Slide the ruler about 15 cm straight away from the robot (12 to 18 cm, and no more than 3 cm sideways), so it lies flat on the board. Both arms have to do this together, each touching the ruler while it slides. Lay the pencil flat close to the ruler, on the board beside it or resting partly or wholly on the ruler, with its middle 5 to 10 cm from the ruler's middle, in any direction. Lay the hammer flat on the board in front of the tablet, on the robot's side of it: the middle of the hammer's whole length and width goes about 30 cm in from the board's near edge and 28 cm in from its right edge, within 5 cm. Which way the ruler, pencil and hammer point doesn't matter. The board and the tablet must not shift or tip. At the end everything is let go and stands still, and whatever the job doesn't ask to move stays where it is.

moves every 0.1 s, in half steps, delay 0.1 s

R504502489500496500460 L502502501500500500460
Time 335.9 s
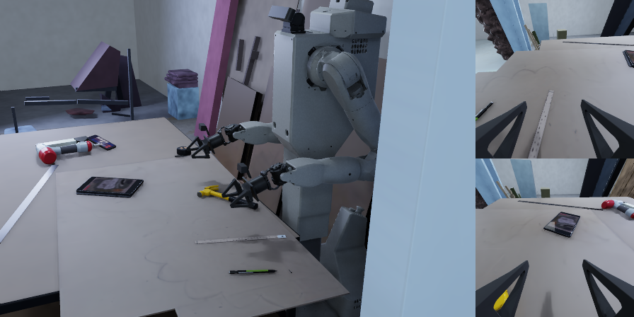C520 R442687766411534470467498594089e594679813 L486690645412535467466503594089e633679707

R509506476501494498460 L503502503501502498460
R519512454503488497460 L507504503501502498464
R527514438503482497460 L512508502501502496484
R524514447503484499461 L512508502
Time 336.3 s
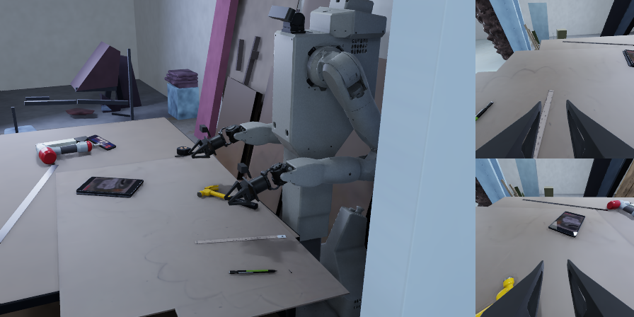C520 R444688759413535465462497592030e594679814 L487690645412535467466503594039e634679707

R520516452503484499478 L513510500501502496500
R523516443503482497500 L515510501502504494500
R527520438506482496500 L519512501500504494500
R517512455503488499500 L512508502
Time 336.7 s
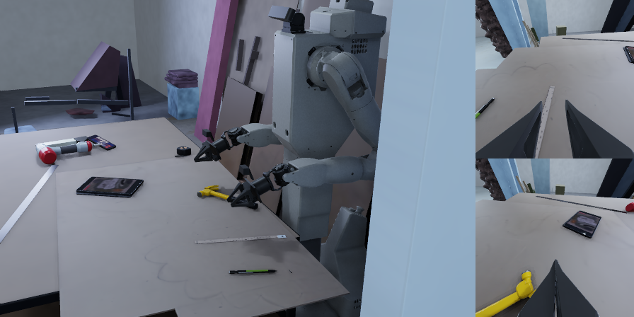C520 R450690747419537456451496587000e593679816 L489692645413538468467504594038e636678706

R515512459503486499500 L514510503502502494500
R519516449505484498500 L518512503503504493500
R524518436505480498500 L525514501503504493500
R517512455503486499500 L519512501500502494500
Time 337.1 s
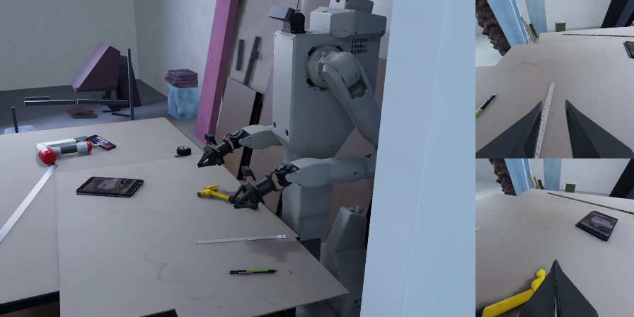C520 R455692736424539448441495581000e590680818 L492694644414542470469504595038e638677705

R514512463503488499500 L520514503500504494500
R519516449505484498500 L523514502503504493500
R524520434506480496500 L530518500503504491500
R515510454503486499500 L522514499500504494500
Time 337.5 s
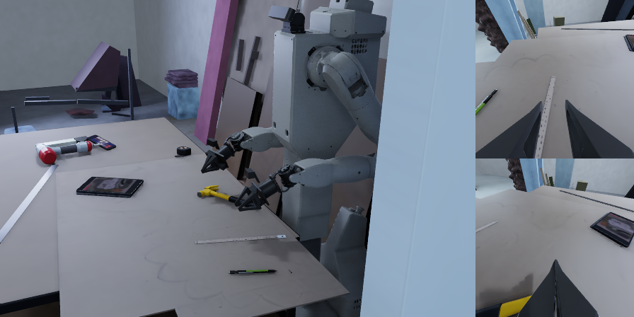C520 R461695723433543439431494572000e586681819 L497697644416546472470505595038e642675704

R512510462503488499500 L520514503500504494500
R518516451505484498500 L523516502503504493500
R527520433506478496500 L530518500503504491500
R515508454503486499500 L521514501501504492500
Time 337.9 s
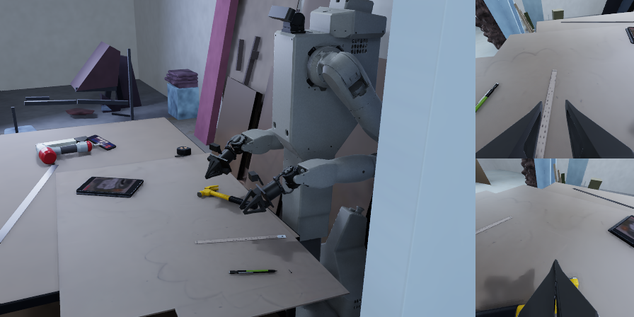C520 R466698713442545433423494563000e581682819 L502699643418551474473505596038e645673702

R508510460502488501500 L520512503501504492500
R516516451504484500500 L523514502503504493500
R529522434506478496500 L528516500503504493500
R515508454503486499500 L523516502500504494500
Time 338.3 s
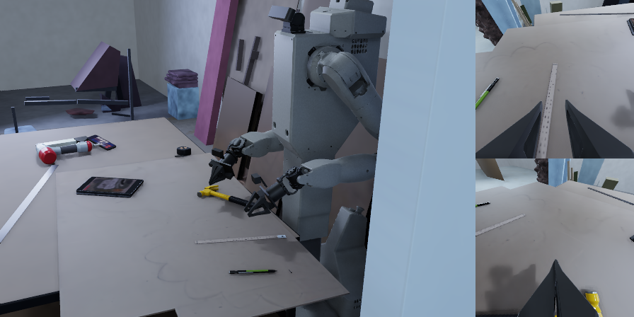C520 R469700704448547428417494555000e576684818 L505701643419554475474506596038e648672701

R506508460502488501500 L522514504501504492500
R514516450504484500500 L525516503503504493500
R526522435506478496500 L528518500503504491500
R514508456503486497500 L521514501503504493500
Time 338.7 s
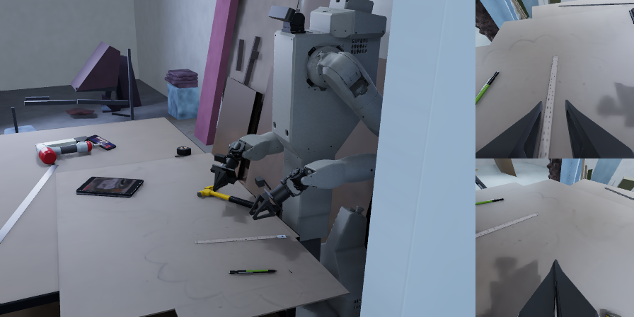C520 R474702694458550424411494545000e569686815 L510704643422558477477506597038e652670699

R506506460502488501500 L520514503501504492500
R513514447504486500500 L523514502501504492500
R528520431505480498500 L530518500502504490500
R516506452503486499500 L522512499502504494500
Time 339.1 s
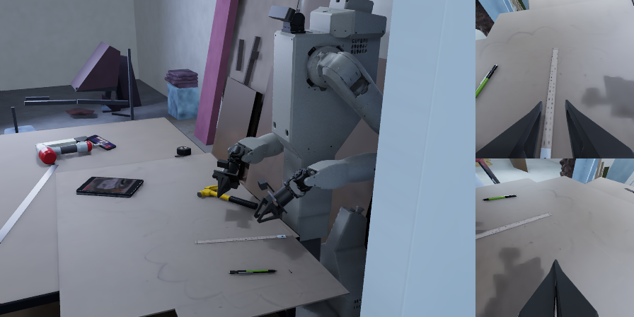C520 R478705684467552421406493534000e563687812 L514707642425562479479507597038e655668697

R508504456503488499500 L521512501502504494500
R513514447503484497500 L525516503503504493500
R525518433503480497500 L529520502502504490500e516488497
R514506452503488499500 L521514501503504493500e510492502
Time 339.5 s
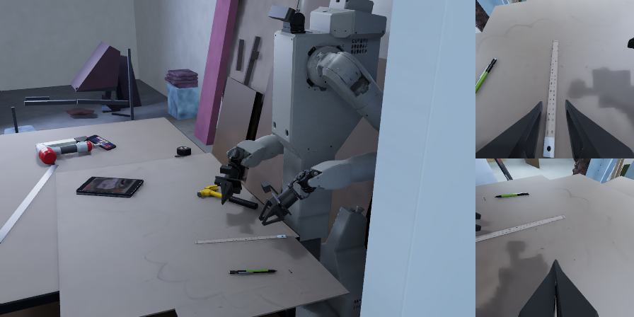C520 R484707672479555419402495521000e555688806 L519710642427566482482507598038e658665696

R511504453503488499500 L519510501502502494500
R519512443503484497500 L521512501502502494500
R523518432505480498500 L526518503503504493500
R514504452501488498500 L518514503502502494500
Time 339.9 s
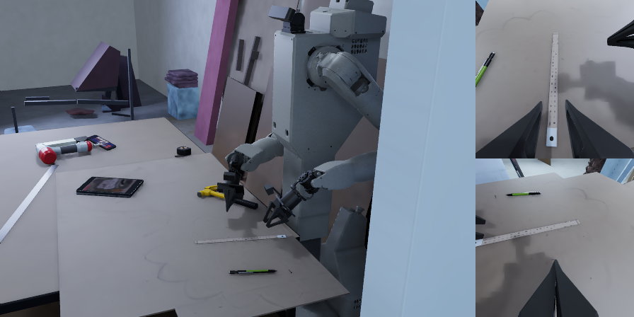C520 R489710661489558419401496510000e548688800 L523712642429569484483506598038e659664695

R509502452501488498500 L515512499500502494500
R518512445503484497500 L515510501502502494500
R522518436505482498500e470496444 L516512502502504494500
R512502449502488501500e485496454 L515510501
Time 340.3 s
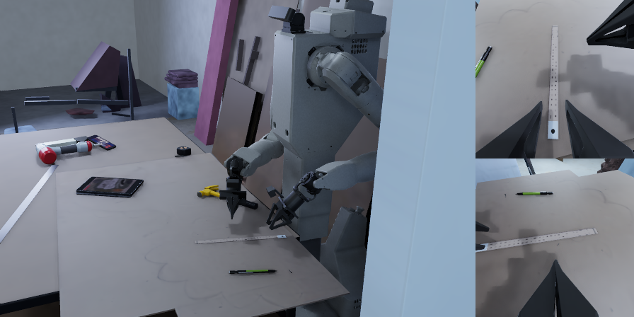C520 R492712653497560420400497501000e543688793 L525713641431571484484506599038e661663695

R512498455500490500500 L512508502501502496500e500500511
R517504459501490498500 L507506503e497502514
R513510464501490496500 L506506502501500496500
R509506469501492498500 L505504504
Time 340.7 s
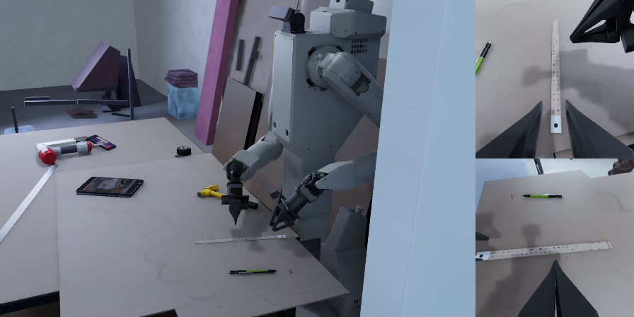C520 R495713645504561421400498494000e540687786 L527714641433573485486507599038e661662695

R506502472500494500500 L505504504
R508502478 L503502503e498502510
R506502485501496498500 L503502503e495504513
R505502487e486496493 L501502503
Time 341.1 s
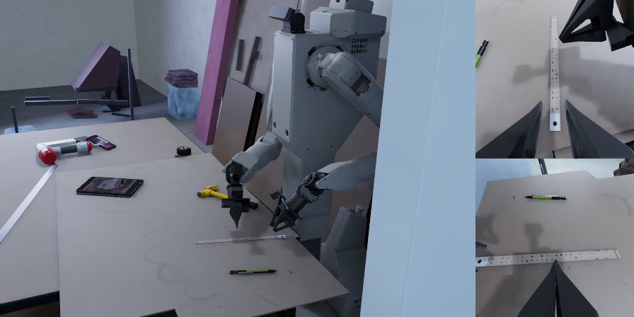C520 R497714640507561421401499490000e538687782 L528715641434574486486507599038e661662696

R503502486500496500500 L500502504
R501502485 L501502503
R503506486500496500500 L501502503501502498500
R504504489
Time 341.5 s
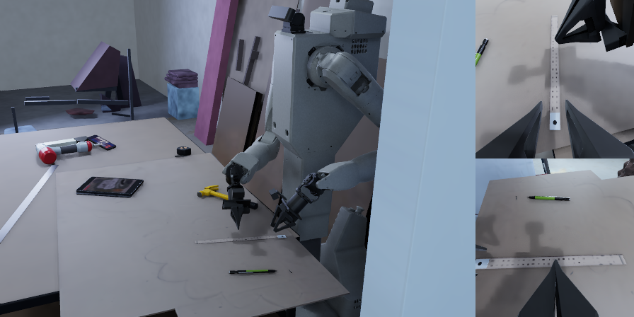C520 R498714638509562422401498488000e536686781 L528715641434574486486506599038e661662697

R501500492 Le495504513
R500498494 Le495504513
hold
hold
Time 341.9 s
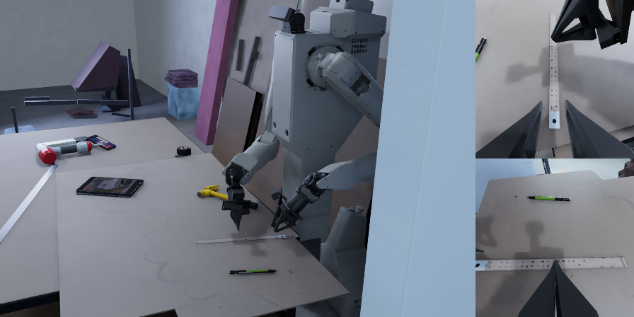C520 R498714637509562422401498487000e535686780 L529715642434574487487506599038e661662698

hold
hold
hold
hold
R503510499 L498514499
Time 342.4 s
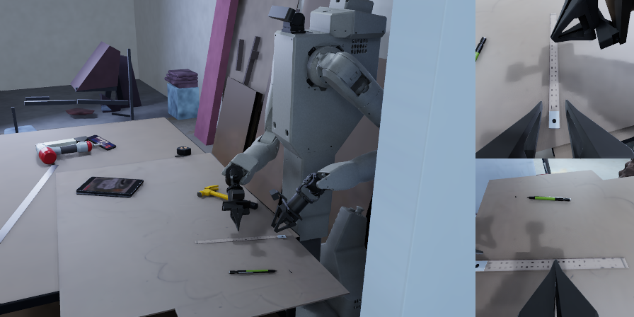C520 R498714637509562422401498487000e535686779 L529716642434574487487506599038e661662698

R505520498 L499526497
R505532498 L500530496
R507532498 L496526500e487510517
R504524500 L496516500e486510520
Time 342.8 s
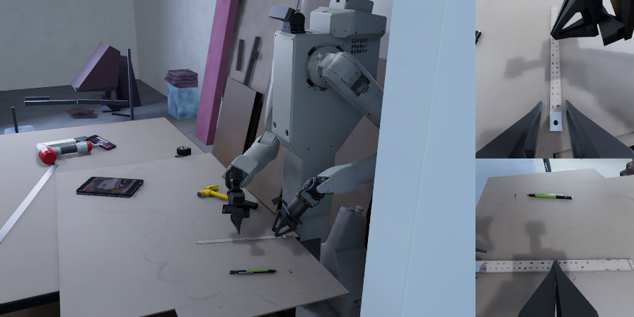C520 R498719636510561422401498486000e536686779 L530721640435575486487507599038e660663699

R506520500 L495514502
R503516499e490498503 L497514501
R502512501e488498504 L498510499
R501508503 L498504499500498500476
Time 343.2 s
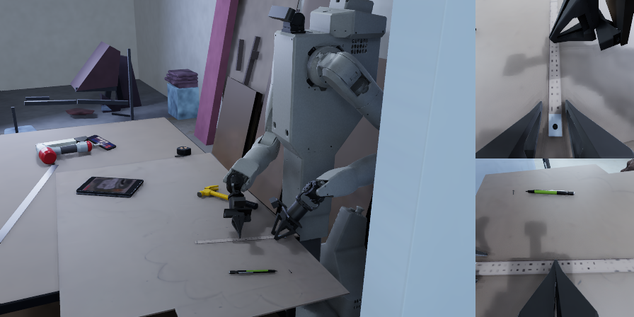C520 R502721635511561422401499485000e536686779 L529723641435574487487506599038e658664701

R492504505 L500504500500498500476
R490504505 L499504502500500500489
R493504506 L500504504502500501493
R496504505 L500504504502500501493
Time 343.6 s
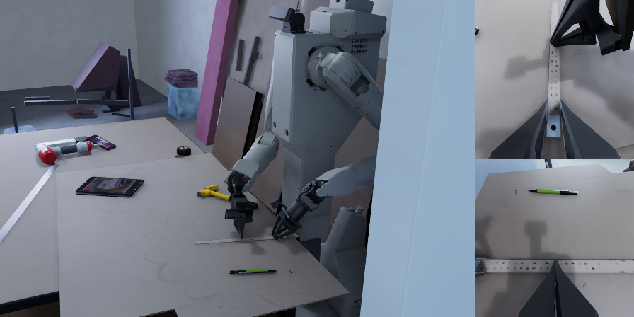C520 R501722635511561422401499486000e535686779 L529723640435574485486507599021e658665701

R497502503 L500504504502500501493
R497502503 L500498504
L501492503
L501492503
L499488502
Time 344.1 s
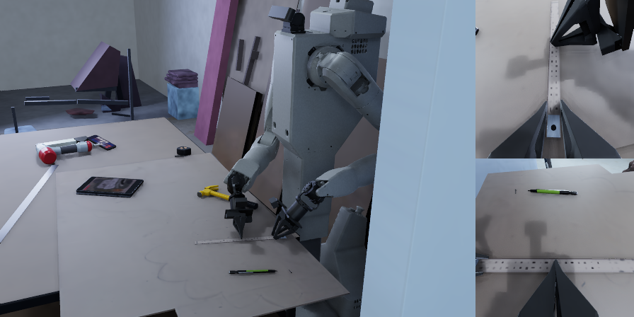C520 R500722636511561421401499486000e535686779 L529723640435574485486507599021e658665701

L498482499e494504515
L498482499e491506518
Re489498502 L498488499
Re489498502 L497492497
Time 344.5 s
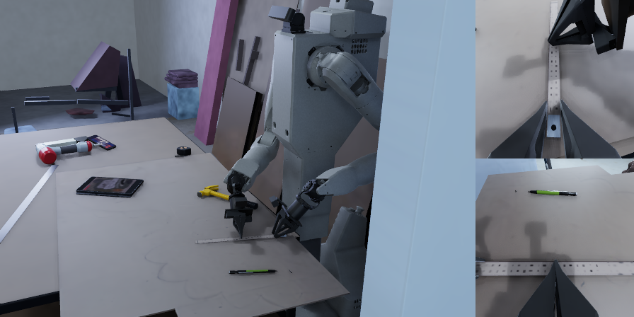C520 R500721636511560421401499486000e535686779 L529722642435575487486506599021e657665703

R495502502 L498492495
L498492495
R504502500 L498492495
L498492495
L498494495
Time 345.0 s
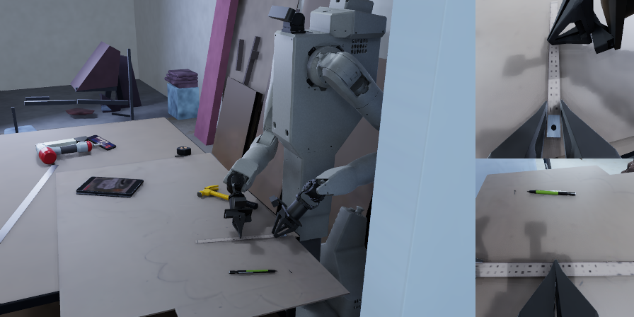C520 R500721636510560421401499486000e534686780 L529722642435575487486505599021e657665704

L499496497
L499496497
L499496497
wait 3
R493502497 L493500495
R483500494 L484500492
R472500490 L471500487
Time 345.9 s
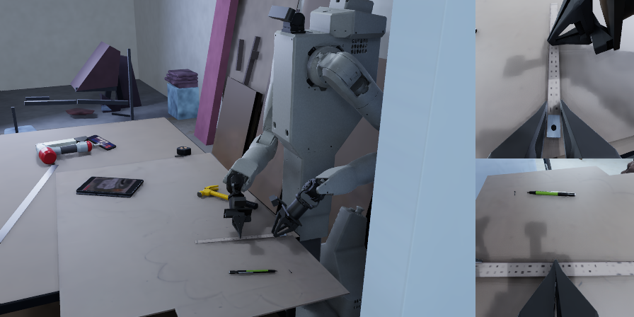C520 R499721635510560421401499486000e532685779 L528721641435575487486505599021e656666703

R464502487 L461500485
R461502485 L457498484
R461500483 L457498484
R461500483e463486480 L457498484e459528485
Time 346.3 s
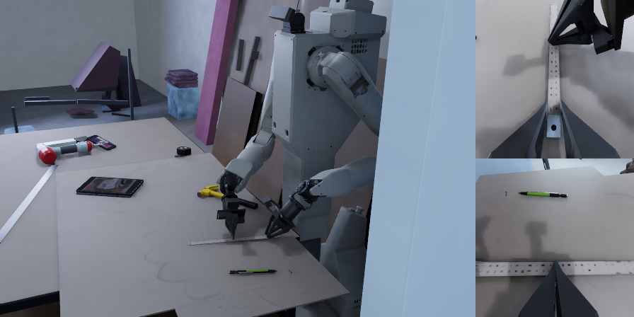C520 R492721633510561421401498486000e528684776 L522721639435574487486505599021e651670700

R464500482e462486482 L459500485e458528487
R459502485 L456500486
R458500487 L457500488
R463502484 L459502489
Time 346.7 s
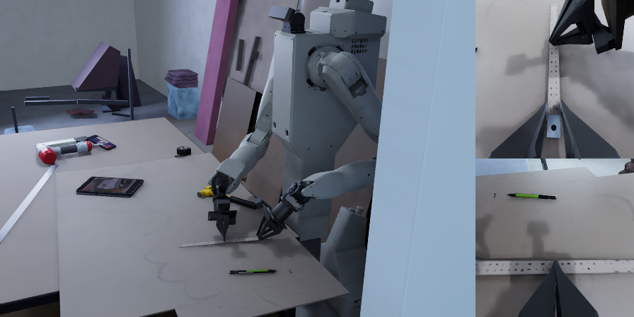C520 R483721629510561421401498486000e521681771 L513721635435574486485506599021e643675696

R464502482 L458502487
R464500482 L456500486
R463500484 L456498486
R463500484e463480480 L458498487
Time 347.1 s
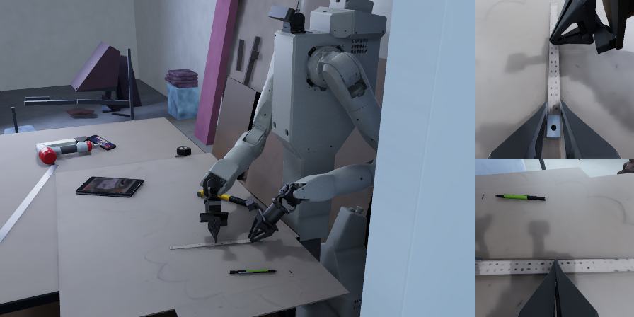C520 R477721626510561421401498486000e517678767 L507721632435574486485506599021e637678693

R463502484e461478479 L458500487
R461502485 L458500487
R461500485 L456498486
R470500484 L464500489
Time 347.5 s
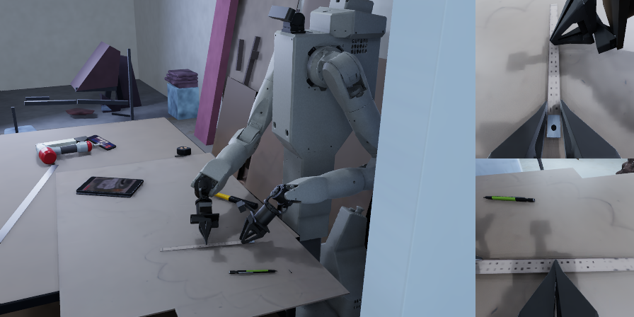C520 R469721623510561421401499486000e511675763 L499721629435574486485506599021e630681689

R475500486 L471500491
R490500492 L485504499501502498521
Re485492501 L495508502501502498521e486504508
R505490498e482494508 L500506504501502498514e491504512
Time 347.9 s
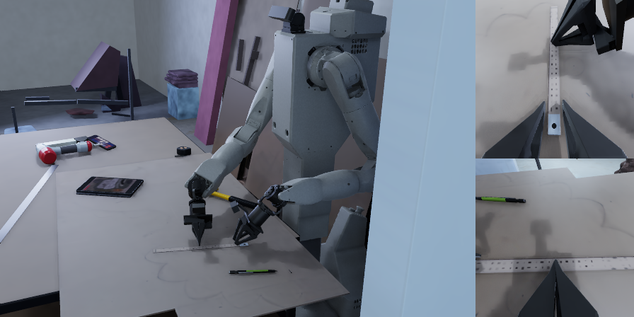C520 R464721622509561421401498487000e508672760 L494721626434574485486507599034e625683687

R504476500 L499500508
R498456499 L499480508
R502440494 L502462507
R506452489 L500474506
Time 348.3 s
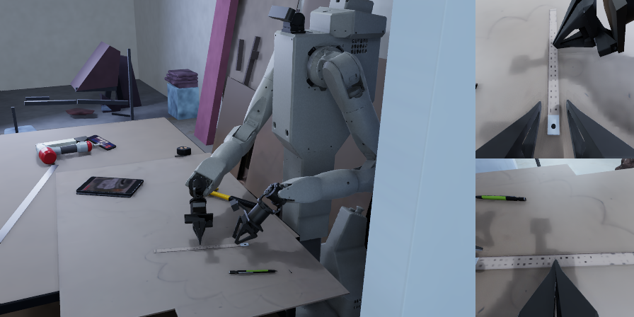C520 R465718623509563423401499487000e506672762 L494716627434574485486507599041e625683687

R504470489 L500496504
R505486493 L504510506
R504490495 L504510506
R506492496 L504510506
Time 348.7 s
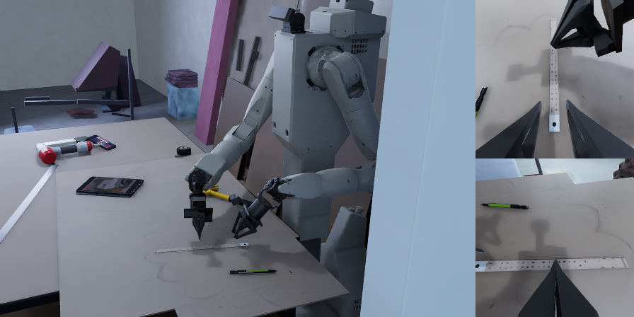C520 R464714622509562422401498487000e505671762 L493714627434573485486507599041e625683687

R503494497 L503508503
R503496499 L501504503
hold
hold
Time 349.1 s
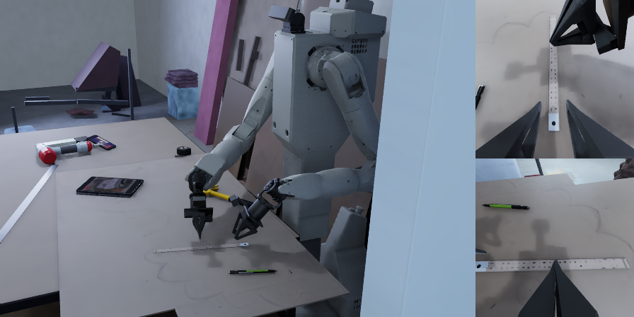C520 R465714622510562422401498486000e505671763 L494715627434574486486507599041e625683687

hold
hold
R502498511502496501540 L503500497
R502496524502494501540 L505500493
R501492549505490504540 L505498487
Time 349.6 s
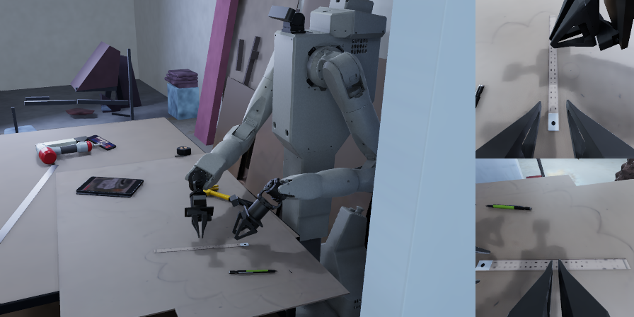C520 R465713623511561422401498485019e505672764 L494715627434574486486506599041e625683686

R501492571507486505534 L508494479
R500496564507488505521 L507494481
R493496566507490505509 L508494479500502500500
R499494570509488505500 L509494476
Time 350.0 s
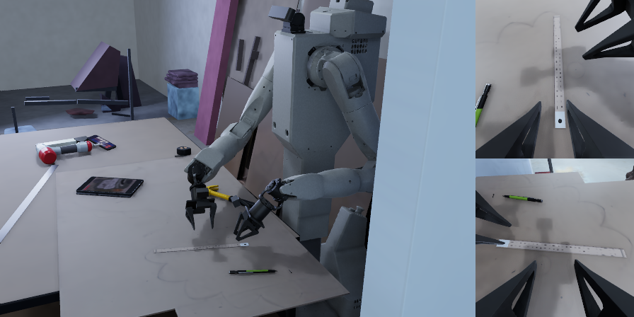C520 R467711634517564425403498476063e501672775 L495714624434574487487506599041e625683684

R508488576507484505500 L512494468e498500489
R496494550504492506500 L506496477e494502498
R491498552506492507500 L506496479502502501500
R499494559506486507500 L509496476
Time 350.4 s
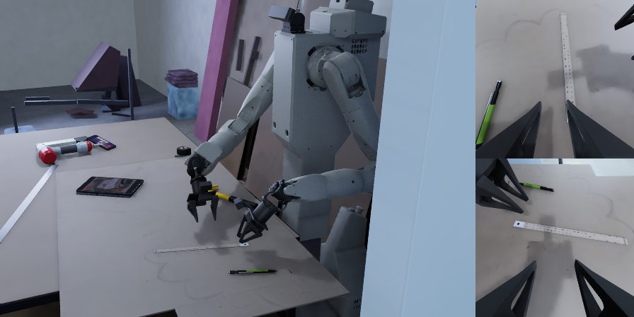C520 R468710648522568430406497467063e496672787 L498714619435575489488504599041e626682681

R508488571507482505500 L512492462
R492496550504492506500 L508490467
R491496552504492506500 L507494475499502502500
R500496562506486507500 L509496471
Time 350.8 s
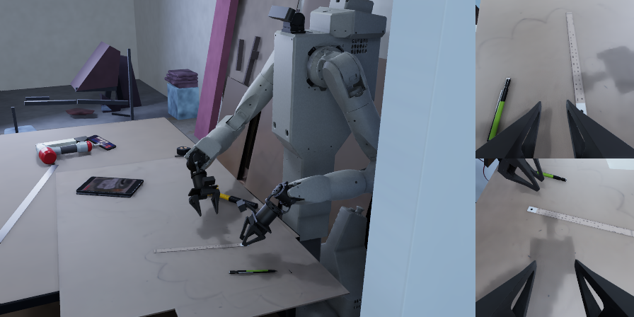C520 R470709658527571435409497459063e493670796 L500713613435575488488504599041e627681678

R507490573506482507500 L514498463502502501500
R492496550504492506500 L510496467
R491500552505492504500 L508498473
R503500561507486505500 L509498469499504502500
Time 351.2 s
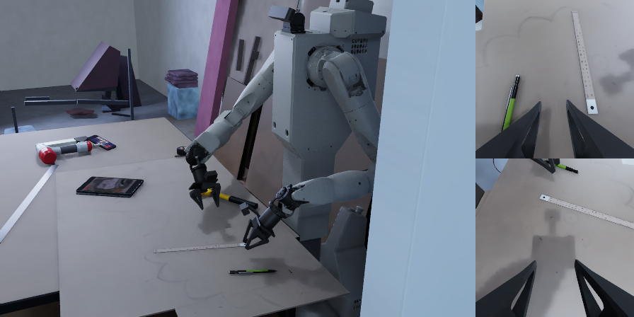C520 R471708670531574440413496451063e490667806 L503713607435575490488503599041e628680673

R510496572506482507500 L513500464
R494500551504492506500 L513498466e497498490
R493502553505492504500 L510500472e495500492
R503502561507486505500 L509504471502502501500
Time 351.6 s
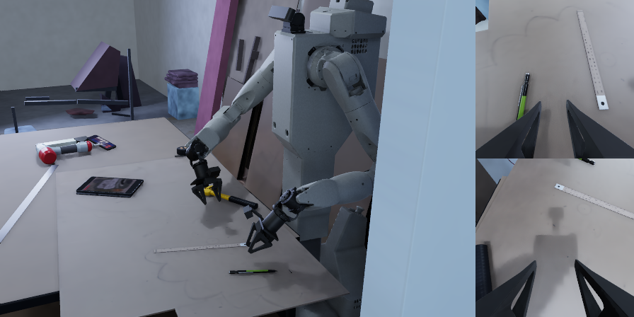C520 R472708682534577446418496443063e487663816 L506712600434575490490504599041e629679670

R507500573506482507500 L511504466
R494502551504492506500 L509498469
R494506551504492506500 L507498469497502501500
R503506561507486505500 L507502470
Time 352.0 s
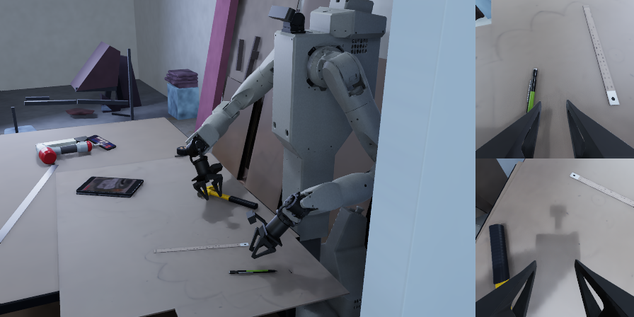C520 R473709694537580452424496436063e486660824 L508713595434575493491502600041e629678667

R510504572507482505500 L511508464502502501500
R494506551504492506500e505488534 L508502473
R494508551504492506500e506490534 L505500474
R504510559505486504500 L505502476499502502500
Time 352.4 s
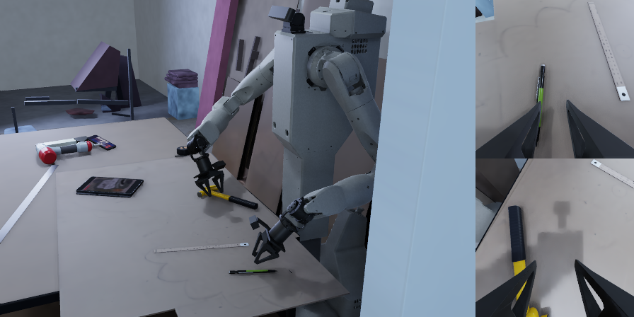C520 R474710704538582458430497429063e486657831 L510715590435575494492500600041e629677664

R513514569507484503500 L505506474
R501514554507492505500 L506504479
R497508544505492504500 L503500486
R502506539503490503500 L500500489
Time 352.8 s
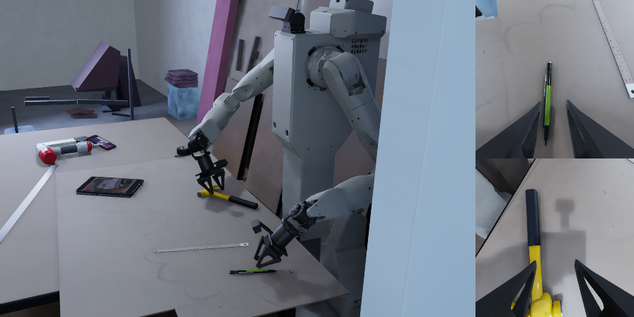C520 R476712716541585465437499423063e486654838 L512717587435575495492500600041e629676661

R502506535503492503500 L500498489499502502500
R501508532503494503500 L500498487
R501506526 L500498489
R501504520502496501500 L499498491
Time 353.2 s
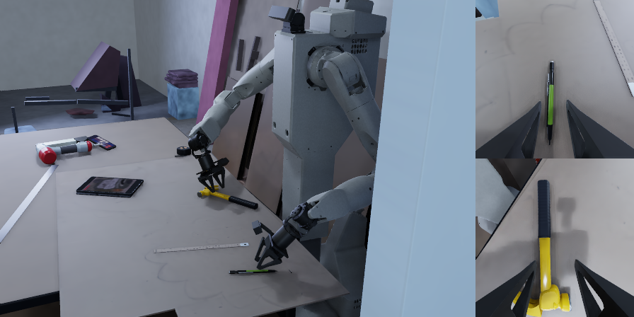C520 R476712721541586468440499420063e487652841 L512717585434575495493500600041e629676661

R501504513 L500498496
R500504511501496503500 L500496496
R499504515 L498496495
R500504517502496501500 L498498495
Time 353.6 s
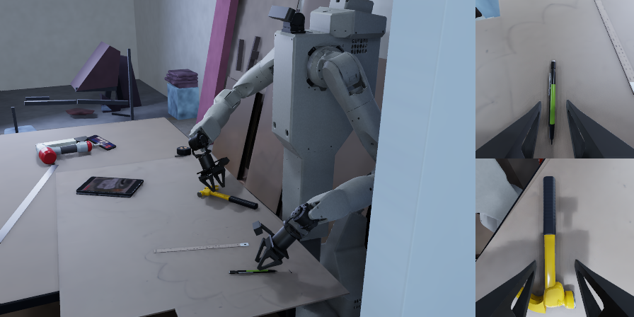C520 R477713724541586470442499419063e487651843 L513717584434575495493500600041e629676660

R500504517 L498498493
R500504511 L498498495
R499502504 L497496497
L497496497
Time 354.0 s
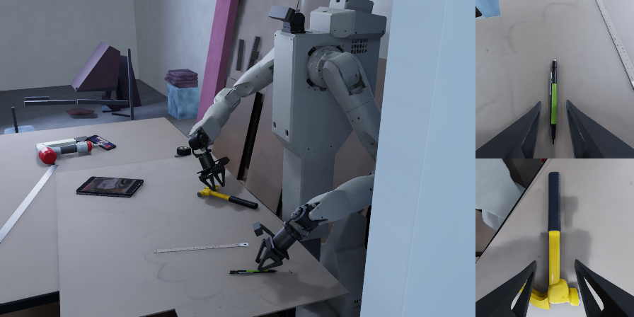C520 R477713727541586471443500418063e487650844 L513718584434575495493500600041e629676660

L497496497
L497496497
hold
hold
hold
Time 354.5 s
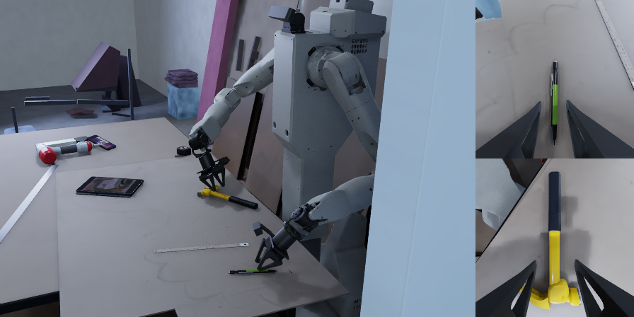C520 R477713727541586471443500418063e487650845 L513717583434575495493500600041e628676660

hold
R504510500 L499506502500502500500
R507520498 L497514503
R508534501 L497522501500504500500
R507542498 L497524503
R503534499 L499522504
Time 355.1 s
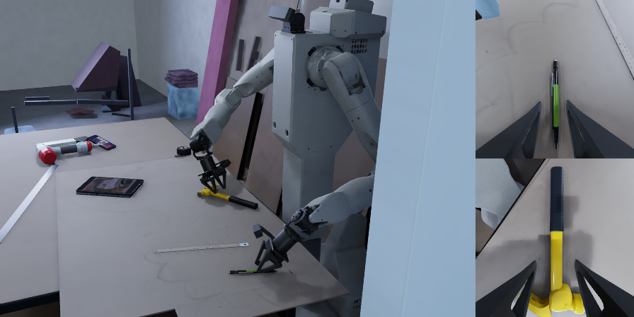C520 R478719727541586471443500418063e488651844 L512720583433574496495500600041e628676659

R501522498 L499516502
R499510497499500502460 L499510502500500500460
R499504497499500502460 L499506502500500500460
R499500497500500500460 L499502502500500500474
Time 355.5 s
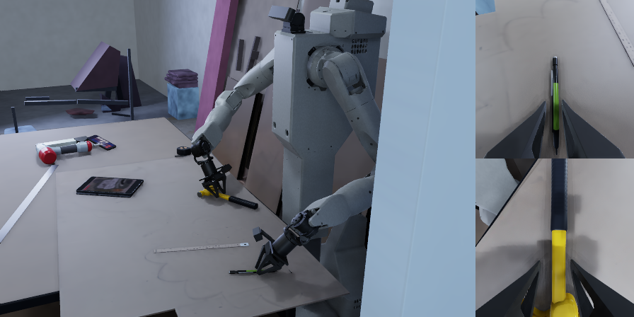C520 R478722727541587471443500417028e489652844 L512722583433574497495500600009e628676659

R499500497500500500471 L499502502500500500491
R500500500500498500478 L499502502500500500491
R500500500500498500478 L499504504500500500491
R500500500500500500478
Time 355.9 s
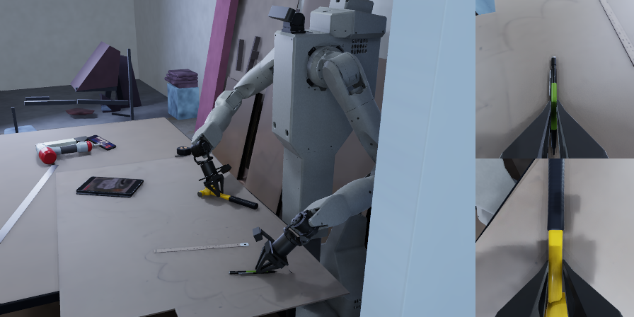C520 R478722727541587471443499418022e489652844 L512722583433574497495500600009e628676659

R500488500 L499494502
R500476500 L499484502
R499454502 L502466501
R501432498 L502450501
R495432492 L503454497
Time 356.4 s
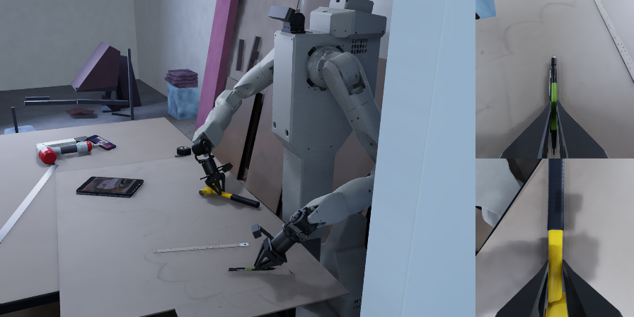C520 R481717729542587474444502417022e488651844 L511717584433574497496500600009e628676659

R487444489 L504468495
R490468492 L504488501
R500482496 L506498502
R502488494 L506502502
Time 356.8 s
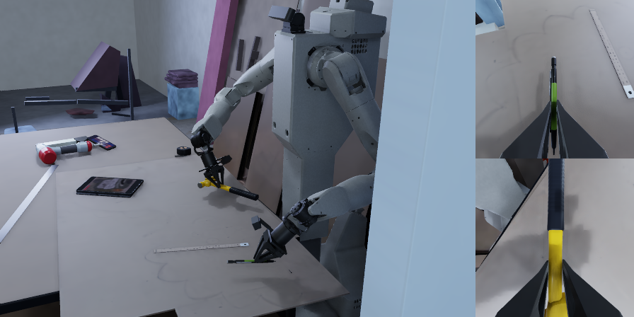C520 R479712728541587473444500417022e487649845 L511712583433574496496501600009e628675658

R500488494 L504500501
R500488494
R500488496
R498490495
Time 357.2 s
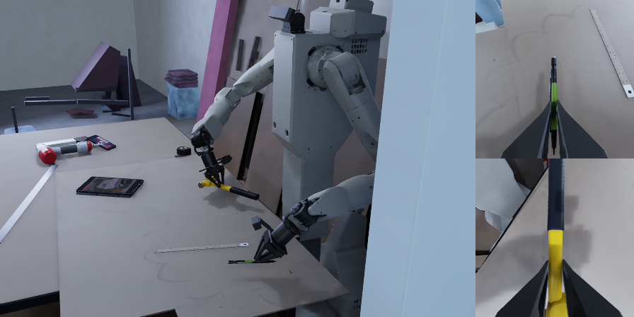C520 R479711727541587473444500417022e487649845 L511713583433574497495501600009e629675658

R497492497
R496496499
hold
hold
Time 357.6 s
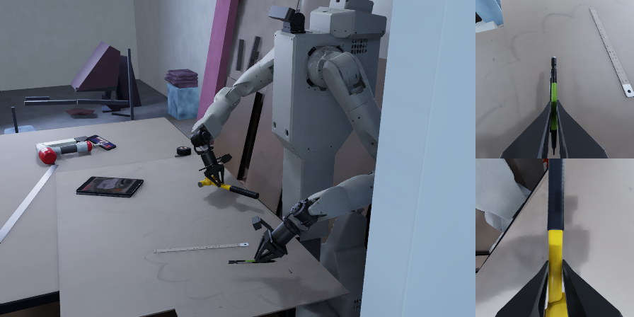C520 R479710727541587472444500417022e487649846 L511713584433574497496500600009e629675658

hold
R491500507 L497500501
R481500516 L492500504
R458500531 L485500507
R439502543 L477500511
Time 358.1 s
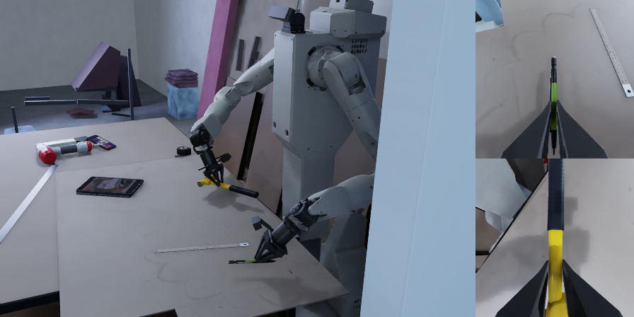C520 R477710729542586471444499417022e487648847 L511713584433574497495500600009e629675658

R442502542 L476500512
R441502544 L470496512
R445502546 L465498513
R440502548 L462498516
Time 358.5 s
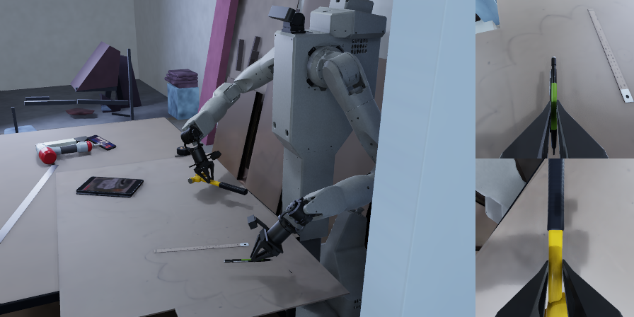C520 R465710738542586471444499417022e486644851 L507713586434575497495500600009e626676658

R456502533 L472498511
R453500536 L472498511
R449500541 L464500516
R438502547 L454498519
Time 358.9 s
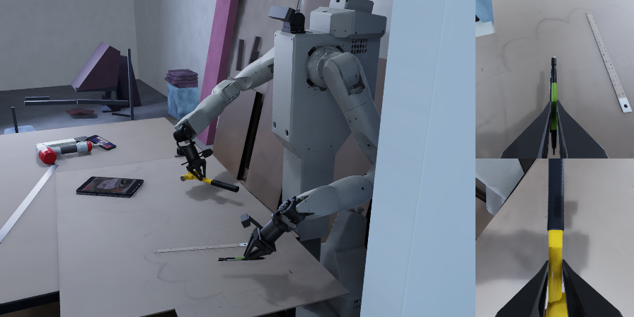C520 R457710744542586471445499417022e485641853 L502713589434575496495501600009e623677658

R450500537 L464496516
R450500537e500496504 L468496512
R449500539e501498503 L465498515
R442506547 L457498518
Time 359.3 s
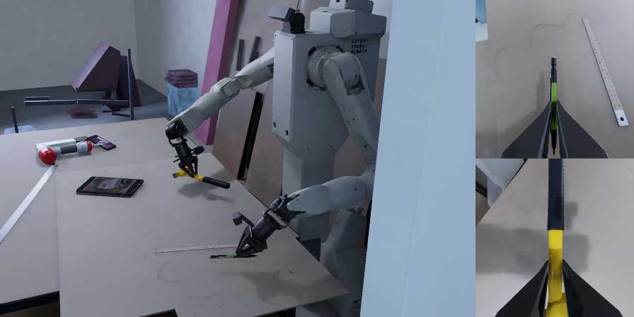C520 R447709752541587472444499417022e485639854 L496713592434575497495500600009e619678658

R463508535 L466498517
R460502534 L468498512
R447496538 L465500515
R431496547 L457500518
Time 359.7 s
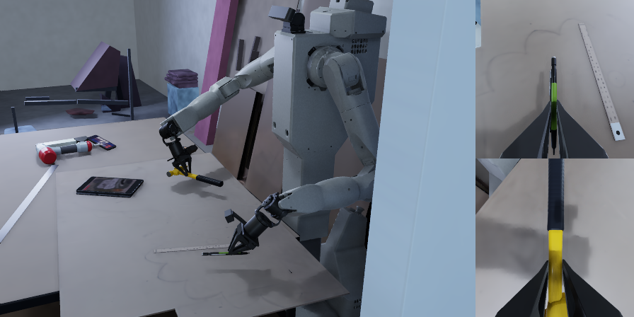C520 R440711758542586472445500417022e485639855 L490713595434575497496500600009e615680659

R449498534 L464496516
R453500534 L468496512
R451500539 L465500513
R438500547 L457500518
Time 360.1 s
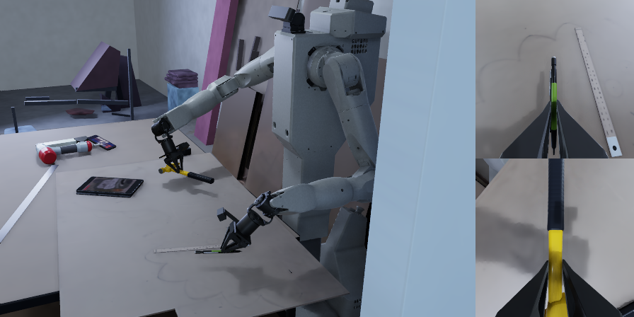C520 R430710766542586472445500417022e483637854 L483713598433575497496500600009e610681660

R451498533 L465498519
R453496529 L472502511
R449498534e480484490 L474508507
R438500545e475482486 L471510510e466510517
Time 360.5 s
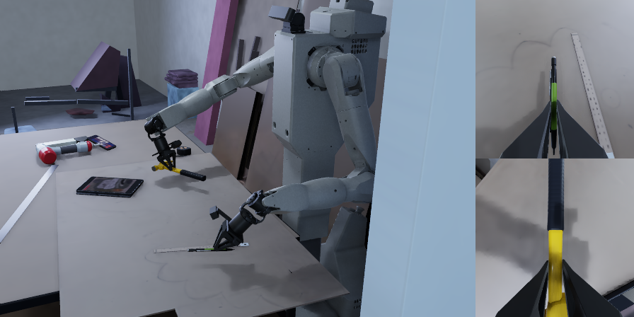C520 R421710773542586472445500417022e481636853 L478713601433574497496500600009e605682661

R449496534 L473504516e470510519
R448498532 L475512514
R451510533 L481520510
R453518534503504499490 L483520506
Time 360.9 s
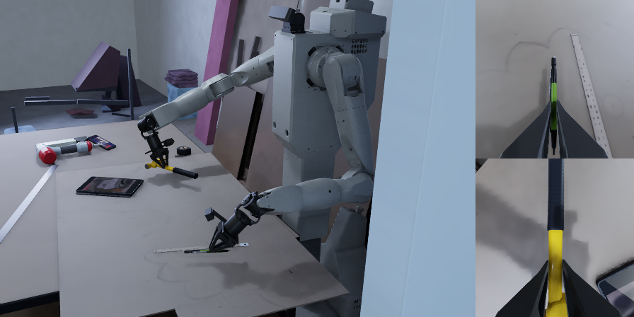C520 R411711781541587472444500417022e478634851 L474716603433575497495500600009e601684663

R471510521 L487510506
R484518509e487492489 L489508507
R489526502e488494487 L491512501
R483524504 L493514502
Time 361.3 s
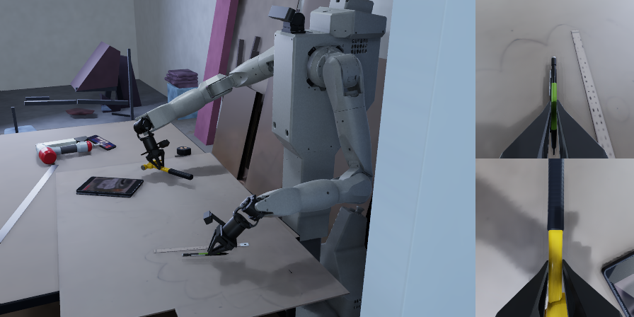C520 R407716785542586472443501418022e475634847 L473719603433575497495500600009e600684664

R485520507 L493512502
R488518508 L492508504e486506514
R492510505 L493504502e486506514
R494510504 L491504507
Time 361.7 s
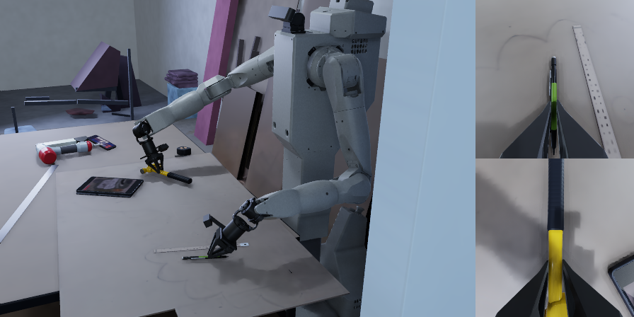C520 R405719786542586472443501418022e474635844 L473721604434575497495500600009e599684665

R497514501 L493502502
R497518501e493494495 L494502500
R499520504e493492495 L494502500
R493506506 L496502500
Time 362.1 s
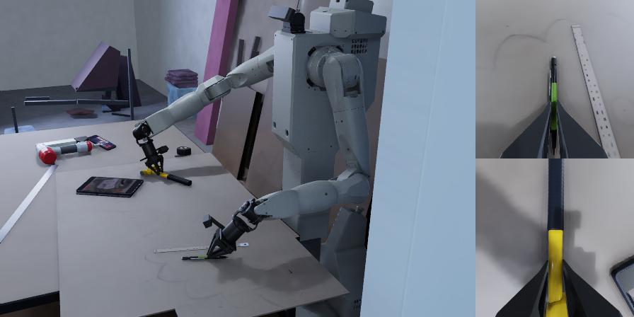C520 R405722785542586472443501418022e474635843 L472722604434575497496500600009e599685666

R495506507 L496502500
R495504507 L496502500
R495504507 L495502502
R496504505 L497502503
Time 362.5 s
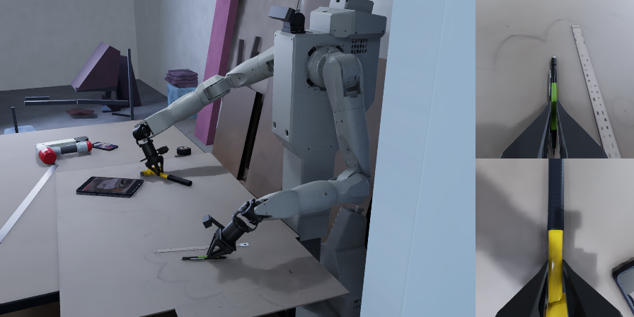C520 R405722785542586472443501418022e473634843 L472722604433575497496500600009e598685666

R498504506
R498504506
R498504506
R499504504
R501502503
hold
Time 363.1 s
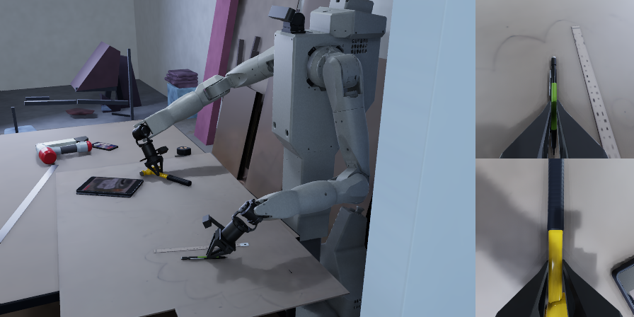C520 R405722785542586472443501418022e473634843 L472722604433574497496500600009e598685667

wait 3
R502502501500498500530 L500500500500500500521
R501502503500500500530 L501500498500500500521
R502502501500500500526 L501500498500500500517
R502502501500500500507
hold
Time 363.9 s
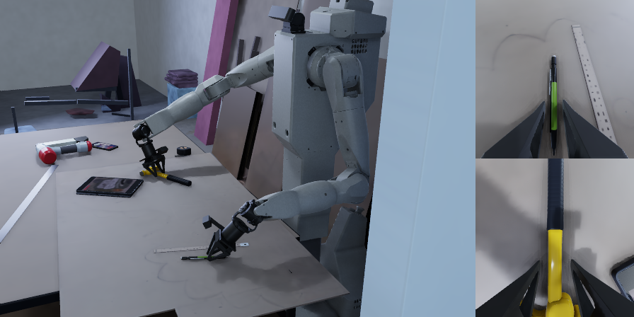C520 R404722785541586472443500418051e473634843 L472722604433574497496500600028e598685667

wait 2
R500490500 L498488499
R500478500 L498478499
R500452500 L500452500
R497428503 L501430498
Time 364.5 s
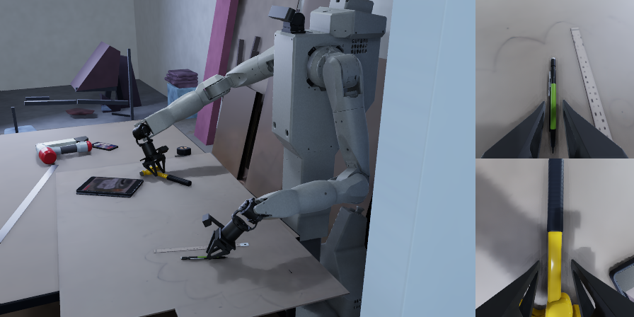C520 R406719785542586472444501417051e473632845 L472719605433575497496499600029e598685666

R492412504499500502518 L500416496498500499540
R492410505499500502518 L501414492498500499540
R494434504499500502510 L500436496500500500526
R497460503 L500458496500500500507e491500497
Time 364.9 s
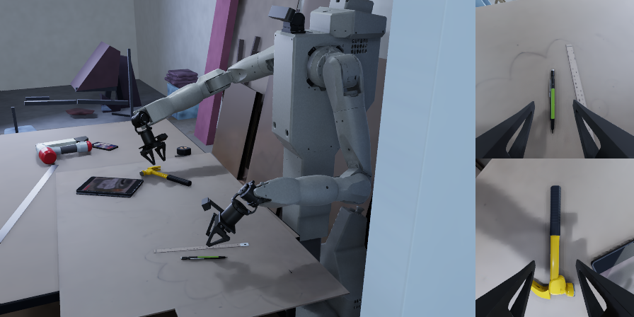C520 R404704785541587472444500417068e473628850 L472705605433575497496500600065e599684662

R499482502e495478509 L501484498e492502505
R504496501e496484505
R499498502
R494490498
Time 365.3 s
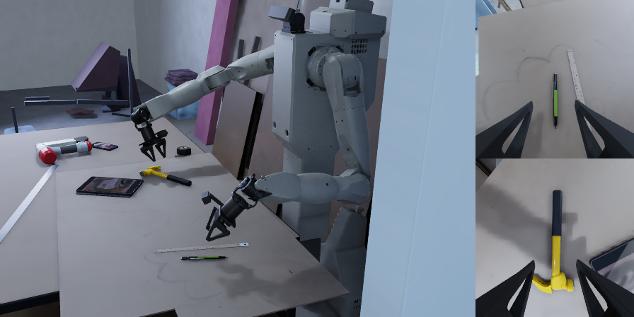C520 R405702785542587473444501417069e473624851 L472701603433575497496501600069e598683661

R500496500
hold
hold
hold
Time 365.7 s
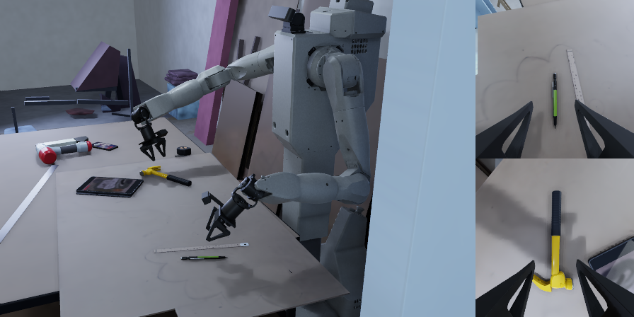C520 R405701785541587472444500417069e473624852 L472701603434575497496500600069e598683662

hold
hold
hold
hold
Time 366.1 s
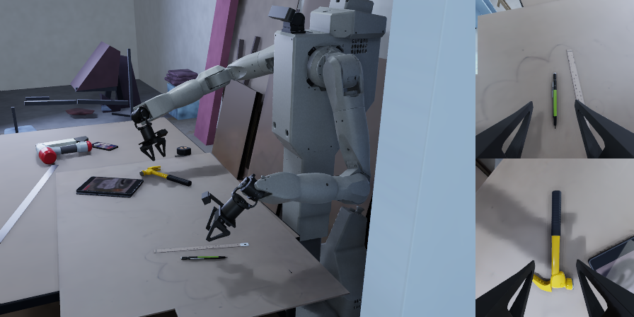C520 R405701785541587472444500417069e473624852 L472701603434575497496500600069e598683662

hold
hold
hold
hold
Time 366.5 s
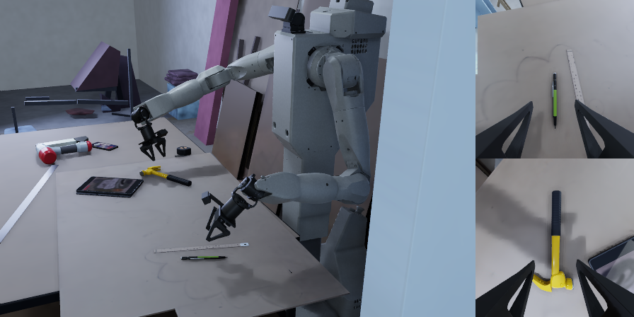C520 R405701785541587472444500417069e473624852 L472701603434575497496500600069e598683662

hold
hold
hold
hold
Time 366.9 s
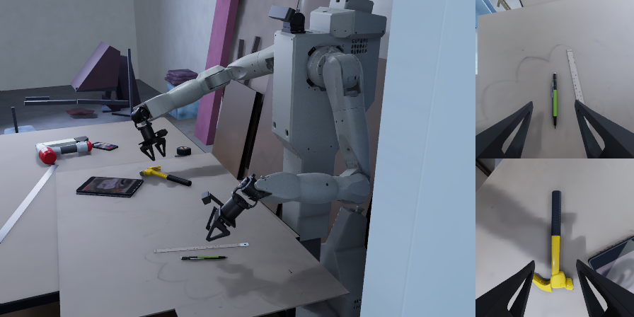C520 R405701785541587472444500417069e473624852 L472701603434575497496500600069e598683662

done
